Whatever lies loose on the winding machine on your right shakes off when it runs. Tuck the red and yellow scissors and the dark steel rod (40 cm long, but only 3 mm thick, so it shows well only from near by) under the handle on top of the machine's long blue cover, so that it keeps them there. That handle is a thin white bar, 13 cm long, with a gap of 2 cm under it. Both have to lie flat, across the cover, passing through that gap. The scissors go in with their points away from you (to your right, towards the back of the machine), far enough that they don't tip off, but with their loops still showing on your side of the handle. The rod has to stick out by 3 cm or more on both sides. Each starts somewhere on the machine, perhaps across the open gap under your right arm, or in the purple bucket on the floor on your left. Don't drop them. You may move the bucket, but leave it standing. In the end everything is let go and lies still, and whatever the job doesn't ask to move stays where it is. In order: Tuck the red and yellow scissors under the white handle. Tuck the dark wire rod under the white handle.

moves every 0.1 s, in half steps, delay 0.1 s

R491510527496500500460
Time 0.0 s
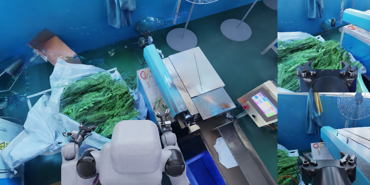C565 R540793365485524596599500515088e569773205 L408797331518557580598499479089e414751182

R482522552493498500460
R479520565493498500469e515546579
R479526565491498499488e520540582
R476524567489498498500
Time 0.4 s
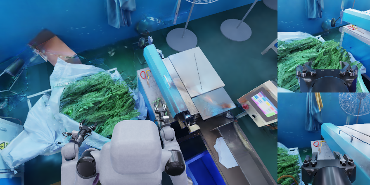C565 R538797375485529594599501516049e570779215 L408797331518557580598499479089e414751182

R478524564491498499500
R477520565491498499500e507530584
R477526565489498498500e513524590
R478520566490498497500
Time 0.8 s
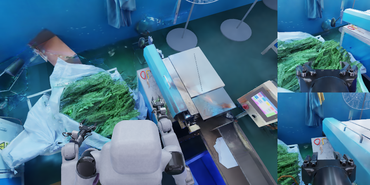C565 R533802387484537592599501517048e571786232 L408797331518557580598499479089e414751182

R478524564488498497500
R477522565488498497500
R477520565489498498500e509506592
R478522566488500497500e515498595
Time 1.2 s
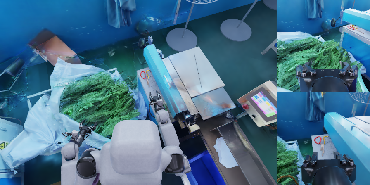C565 R529807400483544588598500518048e570790250 L408797331518557580598499479089e414751182

R480524567487498494500
R477520565488498497500
R481524566486500496500e558458617
R482522568485498493500
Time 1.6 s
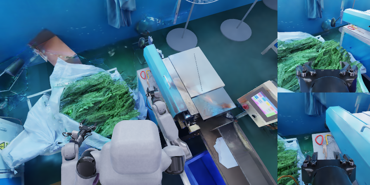C565 R524811413483553583598501519048e574787270 L408797331518557580598499479089e414751182

R483518567488498493500
R484520568485500493500
R484522568483500494500e515436614
R490514571485500493500
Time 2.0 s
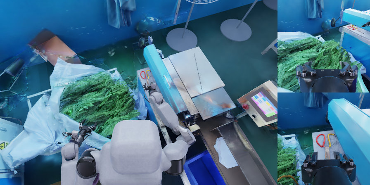C565 R519816426484562577598501520048e580777292 L408797331518557580598499479089e414751182

R494516571485500493500
R491520569483500494500e486422604
R494514567484500492500e481420596
R502506546492500493500
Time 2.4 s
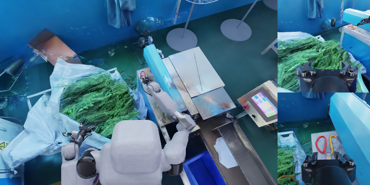C565 R516819439486571569598500520048e578764312 L408797331518557580598499479089e414751182

R503508534493500496500
R503512530490502497500
R500502535490502497500e479450546
R504502528493500496500e483454539
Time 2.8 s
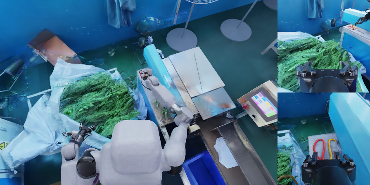C565 R516821446488576564598499520048e574756322 L408797331518557580598499479089e414751182

R504502524
R503504518497500498500
R500502516
R501500517497502498500e489462526
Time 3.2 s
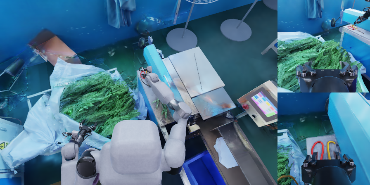C565 R517821451489578562598498520048e571749327 L408797331518557580598499479089e414751182

R501502514495502497500e488456528
R504498516
R501500510
hold
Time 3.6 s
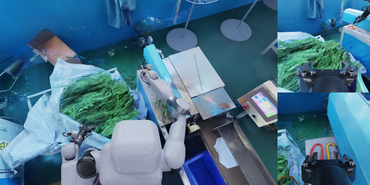C565 R517821453491580560598497519048e568744331 L408797331518557580598499479089e414751182

hold
R497498501
R497498501
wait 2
R497516510
R495530516
R502536515
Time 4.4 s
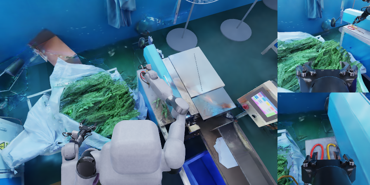C565 R516823455490579560598497520048e567744332 L408797331518557580598499479089e414751182

R510530515e475484515
R508522514e479480515
R507516511
R506512506
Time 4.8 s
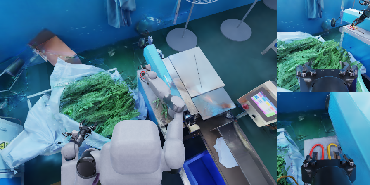C565 R516828457491579560598497520048e561742334 L408797331518557580598499479089e414751182

R504512505
R504514505
R503512502
R503512502e491486506
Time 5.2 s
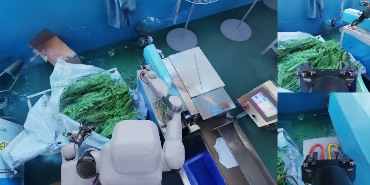C565 R516830459491579560598497519048e558742335 L408797331518557580598499479089e414751182

R503514502e488486509
R505506503
R506504501
R503504499
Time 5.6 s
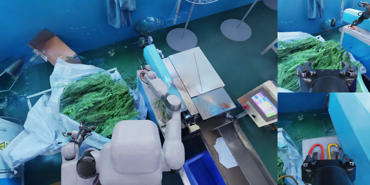C565 R516832459491579560598497519048e557740336 L408797331518557580598499479089e414751182

R502504497
R502504497
R504504498
R505504499
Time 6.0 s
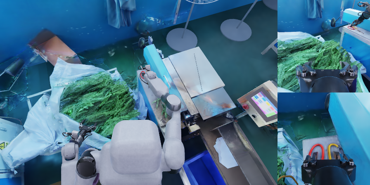C565 R515832459491579560598497520048e557740336 L408797331518557580598499479089e414751182

R505504499
R504504498
R504504498
R503502499
R503502499
R503502499
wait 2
R502506497
R504510498
R504508498
R502508497
R500508496
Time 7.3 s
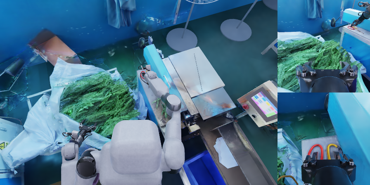C565 R516832460491579560598497519048e557740336 L408797331518557580598499479089e414751182

R500508496
R500508496
R500508496
R500508496
R500508496
R500508496
R500508496
R500508496
R500508496
R500508496
R500508496498500499460
R500508496498500499460
R503508495498500499462
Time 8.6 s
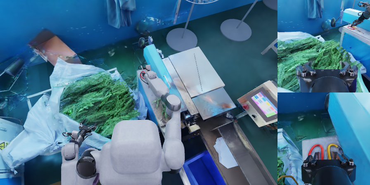C565 R516832460490579560598497519033e557740336 L408797331518557580598499479089e414751182

R505508496498500499473
R505508496498500499474
R505508496498500499474
R503508495
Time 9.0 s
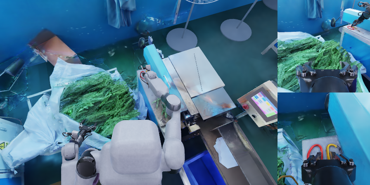C565 R516832460490579560598498519027e557740336 L408797331518557580598499479089e414751182

R503508495
R503508495
R503508495
R503508495
R503508495
R503508495
R503508495
R503508495
R503508495
R503508495
R503508495
R503508495
R498466485501496498490
R491426473501492498490
R457422471504476505490
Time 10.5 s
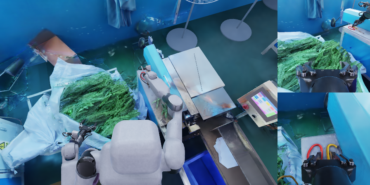C565 R518830456492580559598495520027e561739335 L408797331518557580598499479089e414751182

R422434474509462508490
R438460463505460503490
R457460460503462499490e541446502
R464450464503462499490e537434504
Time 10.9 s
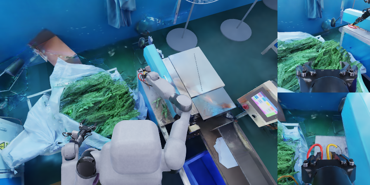C565 R509822448477579556591497542027e573734333 L408797331518557580598499479089e414751182

R469450462504460498490
R476452462504462498490
R476450459503462499490
R478448459503462499490
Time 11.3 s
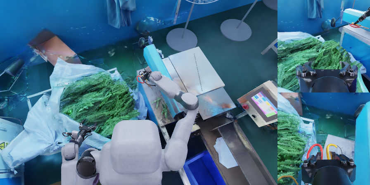C565 R505816439464580548576495564027e581723333 L408797331518557580598499479089e414751182

R484446460501462498490e519434500
R486448458501462498490e514432499
R489446460504462498490
R491452457502462497490
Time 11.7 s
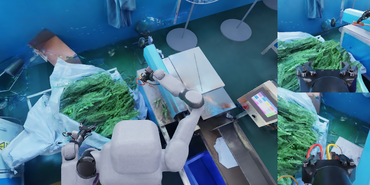C565 R504808430454581537557495582027e585713332 L408797331518557580598499479089e414751182

R492452455501462498490
R493452458501462498490
R498456457502462497490
R500460458502462497490
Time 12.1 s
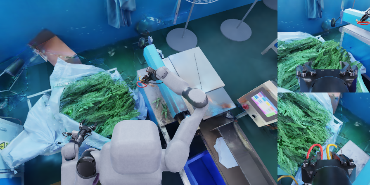C565 R504802419448582523533495594027e587705331 L408797331518557580598499479089e414751182

R503464457501462498490
R507474462502464501490
R512480470502470501490
R511484478502478501490
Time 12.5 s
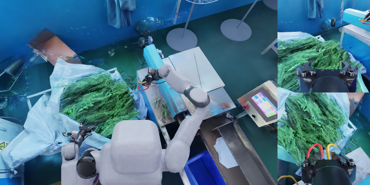C565 R505798410445583508507495600027e588701331 L408797331518557580598499479089e414751182

R507486485502482501490
R506490487502486504490
R505494491502488504490
R505496489501488503490
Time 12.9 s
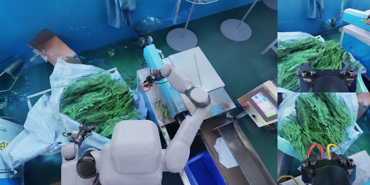C565 R508798406443582502496495600027e589701330 L408797331518557580598499479089e414751182

R503494490501488503490
R501494491502490504490
R502494492502490504490
R500494496502492501490
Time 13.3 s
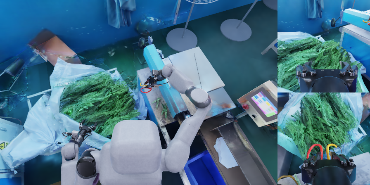C565 R510799404442581498490495599027e589702330 L408797331518557580598499479089e414751182

R497492501
R492488502e503504499
R490488501e503504499
R490486501
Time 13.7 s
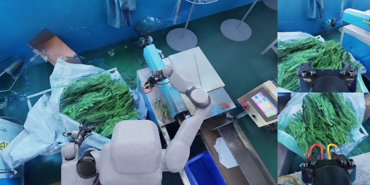C565 R510799403443582497488495599027e589703330 L408797331518557580598499479089e414751182

R495488501
R495490501
R497494501
R497496501
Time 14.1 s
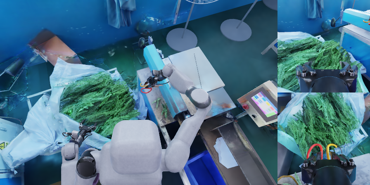C565 R510798403442582497487494599027e590703330 L408797331518557580598499479089e414751182

hold
hold
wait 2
R527500509
R556498520
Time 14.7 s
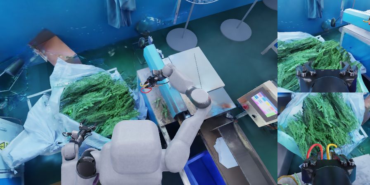C565 R510798403442581497486494599027e590703330 L408797331518557580598499479089e414751182

R565498528
R566500522
R571502515
R557504511
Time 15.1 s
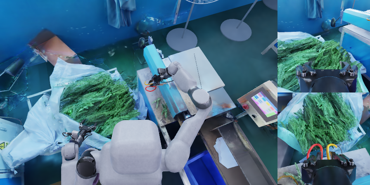C565 R521797407442581497486494599027e591704329 L408797331518557580598499479089e414751182

R557502511
R558502509
R555502513e510516495
R546502509e508516495
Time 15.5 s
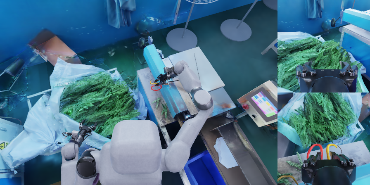C565 R533797409442581497486494599027e593705328 L408797331518557580598499479089e414751182

R537498508
R539500509
R530500509
R522500506
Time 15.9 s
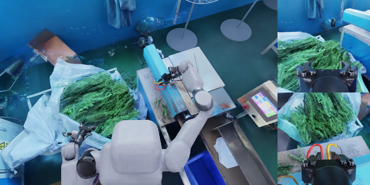C565 R541797410442582497486494599027e594707327 L408797331518557580598499479089e414751182

R516498505
R514500504
R512504503497502501490
R512506503
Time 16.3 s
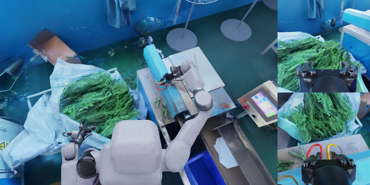C565 R544797410442582497487494599027e594708327 L408797331518557580598499479089e414751182

R511506505
R507504504
R502502504e488496509
Re488494509
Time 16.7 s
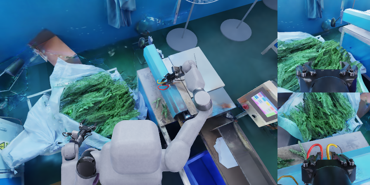C565 R547798411442581497487495599027e593709327 L408797331518557580598499479089e414751182

hold
hold
R498498503
hold
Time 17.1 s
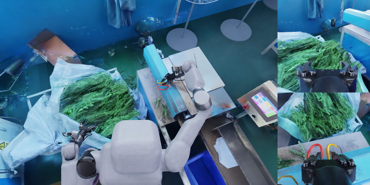C565 R547798411442581496487495599027e592708328 L408797331518557580598499479089e414751182

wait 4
R500500500498500499518
R500500500498500499518
R500502500500500500516
R501502498500500500506
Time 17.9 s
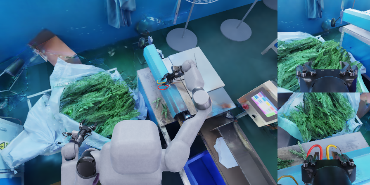C565 R546798411442581497487495599041e592708328 L408797331518557580598499479089e414751182

hold
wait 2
R507456500
R511412502
R526414511511492490500
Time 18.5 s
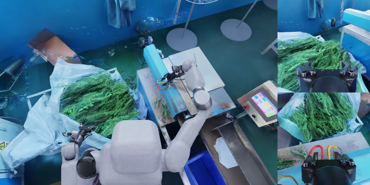C565 R547793410442582496487496599044e593706327 L408797331518557580598499479089e414751182

R539448509520482482500
R548478506522478479500
R550488507521480477500
R548498506521480477500
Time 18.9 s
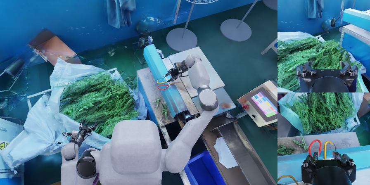C565 R556784413454589501475486596044e596697324 L408797331518557580598499479089e414751182

R548500506522478479500
R552504506521478477500
R552504506521478477500
R551506508521478477500
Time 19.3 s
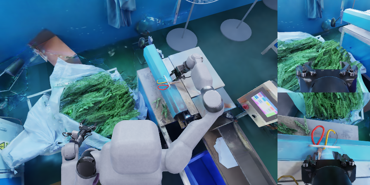C565 R567784415468594510458477588044e600692320 L408797331518557580598499479089e414751182

R552508506520478479500
R551510508520476479500
R556512508518476478500
R558512509518476478500
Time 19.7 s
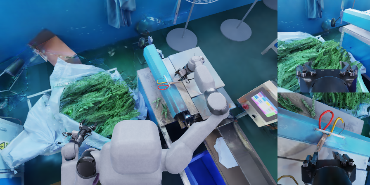C565 R579786417482596520440473575044e604689316 L408797331518557580598499479089e414751182

R558510512517476480500e525512475
R559510510517476480500e526516476
R557512514516474482500
R558510512516472482500
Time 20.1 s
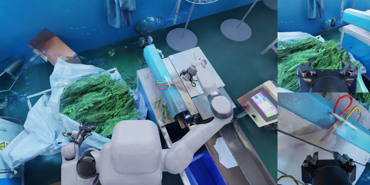C565 R593788420493595530424475560044e608691311 L408797331518557580598499479089e414751182

R567508513514472481500
R571506510510472483500
R569504514509472485500
R548502506506484490500
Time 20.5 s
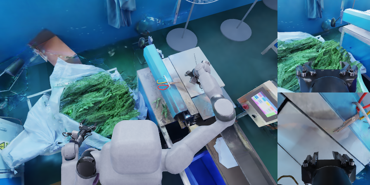C565 R606789423498592539410482539044e611692308 L408797331518557580598499479089e414751182

R548502506503484490500
R555496513505474489500e490490508
R553498509503482490500e488484512
R552494506502484489500
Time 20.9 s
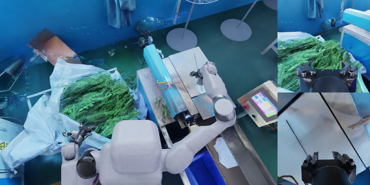C565 R616790424498591542404487525044e611692308 L408797331518557580598499479089e414751182

R548490513502478489500
R553492509500480488500
R535496505500490493500e481486519
R525496506500492496500e479482520
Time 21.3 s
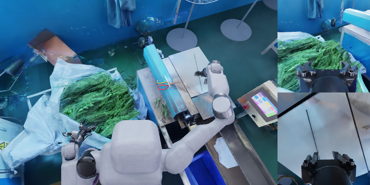C565 R625789426499591542401493512044e609691311 L408797331518557580598499479089e414751182

R525492506500490493500
R530492504500490493500
R520494505500492496500
R518498504500494496500
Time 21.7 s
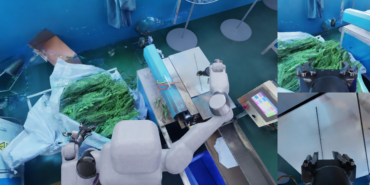C565 R630787427499591542400497505044e605689314 L408797331518557580598499479089e414751182

R516498505500494496500e480490518
R514498504500492496500e479490520
R517494503500492496500
R514494504
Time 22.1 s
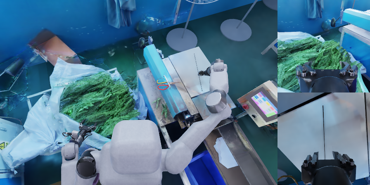C565 R633787427499591542400499500044e603688316 L408797331518557580598499479089e414751182

R507498504
hold
hold
hold
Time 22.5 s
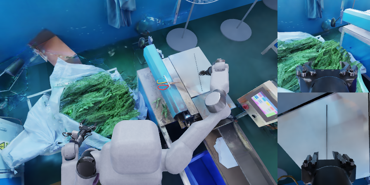C565 R634787428499591542400500499044e602689317 L408797331518557580598499479089e414751182

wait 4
R496518507500500500474
R493532515500500500474
R490536517500500500481
R495524516500500500495
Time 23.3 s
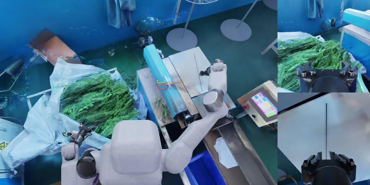C565 R633791429500591542400500499021e601692319 L408797331518557580598499479089e414751182

R496518514
R498514511
R498510508
R499510506e484504514
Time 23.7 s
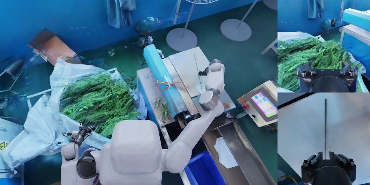C565 R633795431500591542400501498019e598696323 L408797331518557580598499479089e414751182

R496510507e482504515
R503510502
R502508504
R500510504
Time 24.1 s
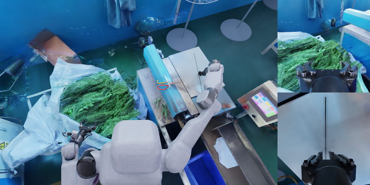C565 R633797432500591542400500498019e596698325 L408797331518557580598499479089e414751182

R498506503
R497504501
R497504498
R497504498
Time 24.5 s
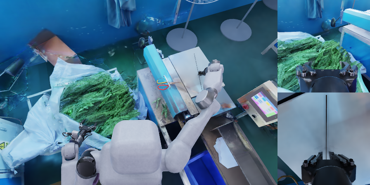C565 R633797433500591542400500499019e595699325 L408797331518557580598499479089e414751182

R497504498
R497504498
R497504498
R497504498
R498504499
R499504497
R499504497
R499504497
R499504497
R499506497500500500482
R498508496500500500482
R502506497498500499489
R507504497
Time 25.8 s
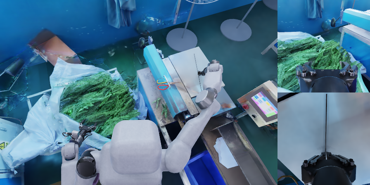C565 R631798433499590543400500498003e595699325 L408797331518557580598499479089e414751182

R508504495
R505504496
R505504496
R505504496
R505504496
R505504496
R505504496
R505504496
R505504496
R505504496
R505504496
R505504496
R505504496
R496474495500508500498
R484446495500518500498
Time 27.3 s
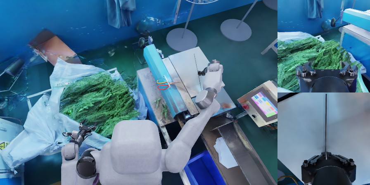C565 R632798433500591542400500500003e596698325 L408797331518557580598499479089e414751182

R471452501505528503498
R464476509506534506498
R464502497503536507498
R468498502506538506498
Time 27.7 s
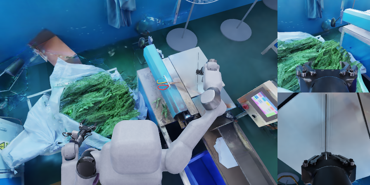C565 R628793432508590542402499521003e598689321 L408797331518557580598499479089e414751182

R469494505507538504498e491476499
R470496503505538503498e485478505
R475494503503538502498
R472496504504538505498
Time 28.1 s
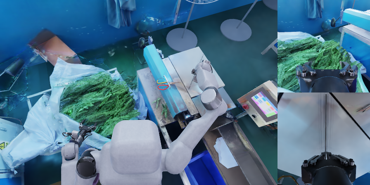C565 R622794431518590541413495548003e597686321 L408797331518557580598499479089e414751182

R470494507507538504498
R471496506505538503498
R472498504505538503498
R474496505505538503498
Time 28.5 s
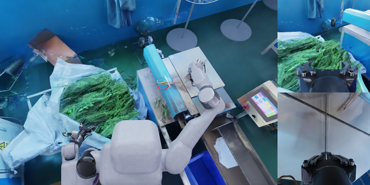C565 R617795431526589537430491571003e595686323 L408797331518557580598499479089e414751182

R475498503505538503498
R474496505505538503498
R475496506505538503498
R477494507505540503498
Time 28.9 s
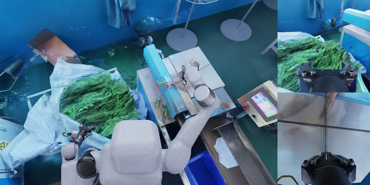C565 R611796430534589531452488587003e590688327 L408797331518557580598499479089e414751182

R480494506505536503498e480520518
R481494507505530503498e484520514
R487494506505526503498
R493492508503514502498
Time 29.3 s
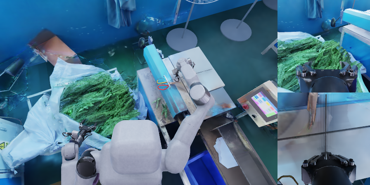C565 R606797430538589524474486596003e586691330 L408797331518557580598499479089e414751182

R493492508504514500498
R492492505504520500498
R485494505503522502498
R491492506503520502498
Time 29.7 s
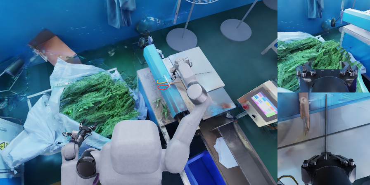C565 R604797430540589520486484598003e583693332 L408797331518557580598499479089e414751182

R499492506502512501498
R501492505
R503490507
R501490505
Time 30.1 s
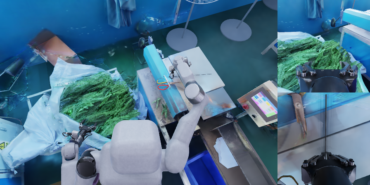C565 R603797430541590518492484598003e581694334 L408797331518557580598499479089e414751182

R501492505
R501492505
R501494503
hold
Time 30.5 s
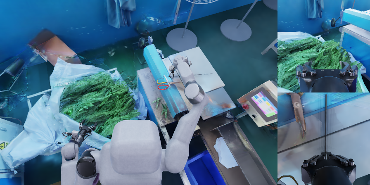C565 R603796431541590518493483598003e581694334 L408797331518557580598499479089e414751182

hold
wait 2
R478502494
R455504489
R432506489
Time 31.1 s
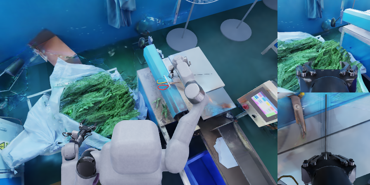C565 R601796430541589518494483598003e580694334 L408797331518557580598499479089e414751182

R423504493
R439502496
R444500496
R440500494
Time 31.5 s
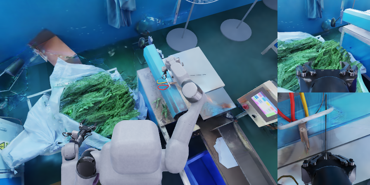C565 R588797429541589518493483598003e577692335 L408797331518557580598499479089e414751182

R439500496
R450502498
R460500497
R460500497
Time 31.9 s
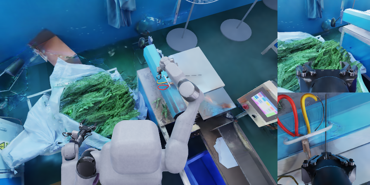C565 R578797428541589518493483598003e573691336 L408797331518557580598499479089e414751182

R469500497
R475500499
R482500499
R485502498
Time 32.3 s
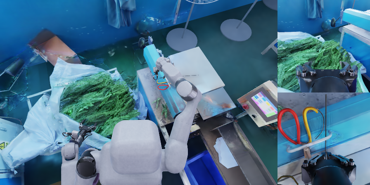C565 R572797427541589518493483598003e571691337 L408797331518557580598499479089e414751182

R487504499501500498498
R484506500
R482508499499498497498
R488508500
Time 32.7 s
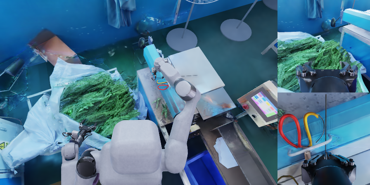C565 R569797427541589518493483598003e569691338 L408797331518557580598499479089e414751182

R496504500
hold
hold
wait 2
R503502499501500498526
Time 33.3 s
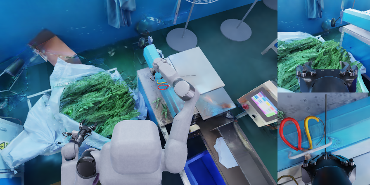C565 R568798427542589518492483598003e568691338 L408797331518557580598499479089e414751182

R502500501501500498526
R500500500500500500521
R500500500500500500506
hold
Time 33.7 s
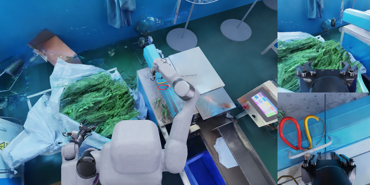C565 R568798427542589519493483598027e568691338 L408797331518557580598499479089e414751182

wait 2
R504466500
R509430501
R521408504
R532412498
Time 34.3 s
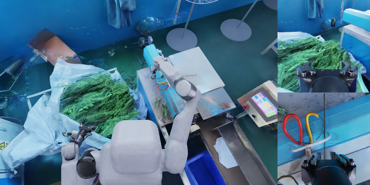C565 R569790427542589518492483598027e570686336 L408797331518557580598499479089e414751182

R541418490
R541418490
R525450494
R508482498
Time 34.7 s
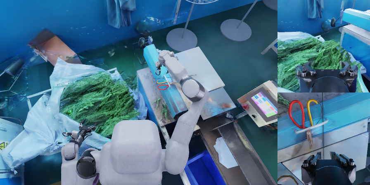C565 R576774425542589519493483598027e575677332 L408797331518557580598499479089e414751182

hold
hold
hold
hold
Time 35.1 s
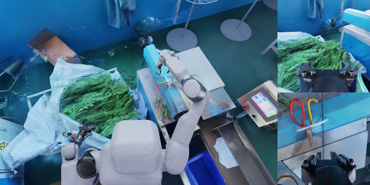C565 R576773425542589519492483598027e575676331 L408797331518557580598499479089e414751182

hold
hold
hold
hold
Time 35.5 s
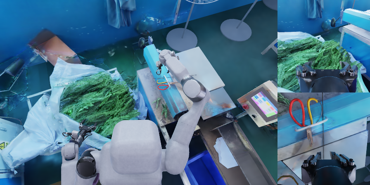C565 R577773425542589519492483598027e575676331 L408797331518557580598499479089e414751182

hold
hold
hold
hold
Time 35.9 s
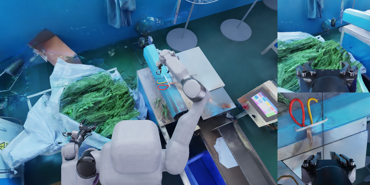C565 R577773425542589519492483598027e575676331 L408797331518557580598499479089e414751182

hold
hold
hold
hold
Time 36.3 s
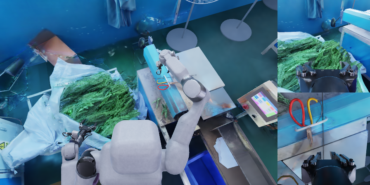C565 R577773425542589519492483598027e575676331 L408797331518557580598499479089e414751182

done
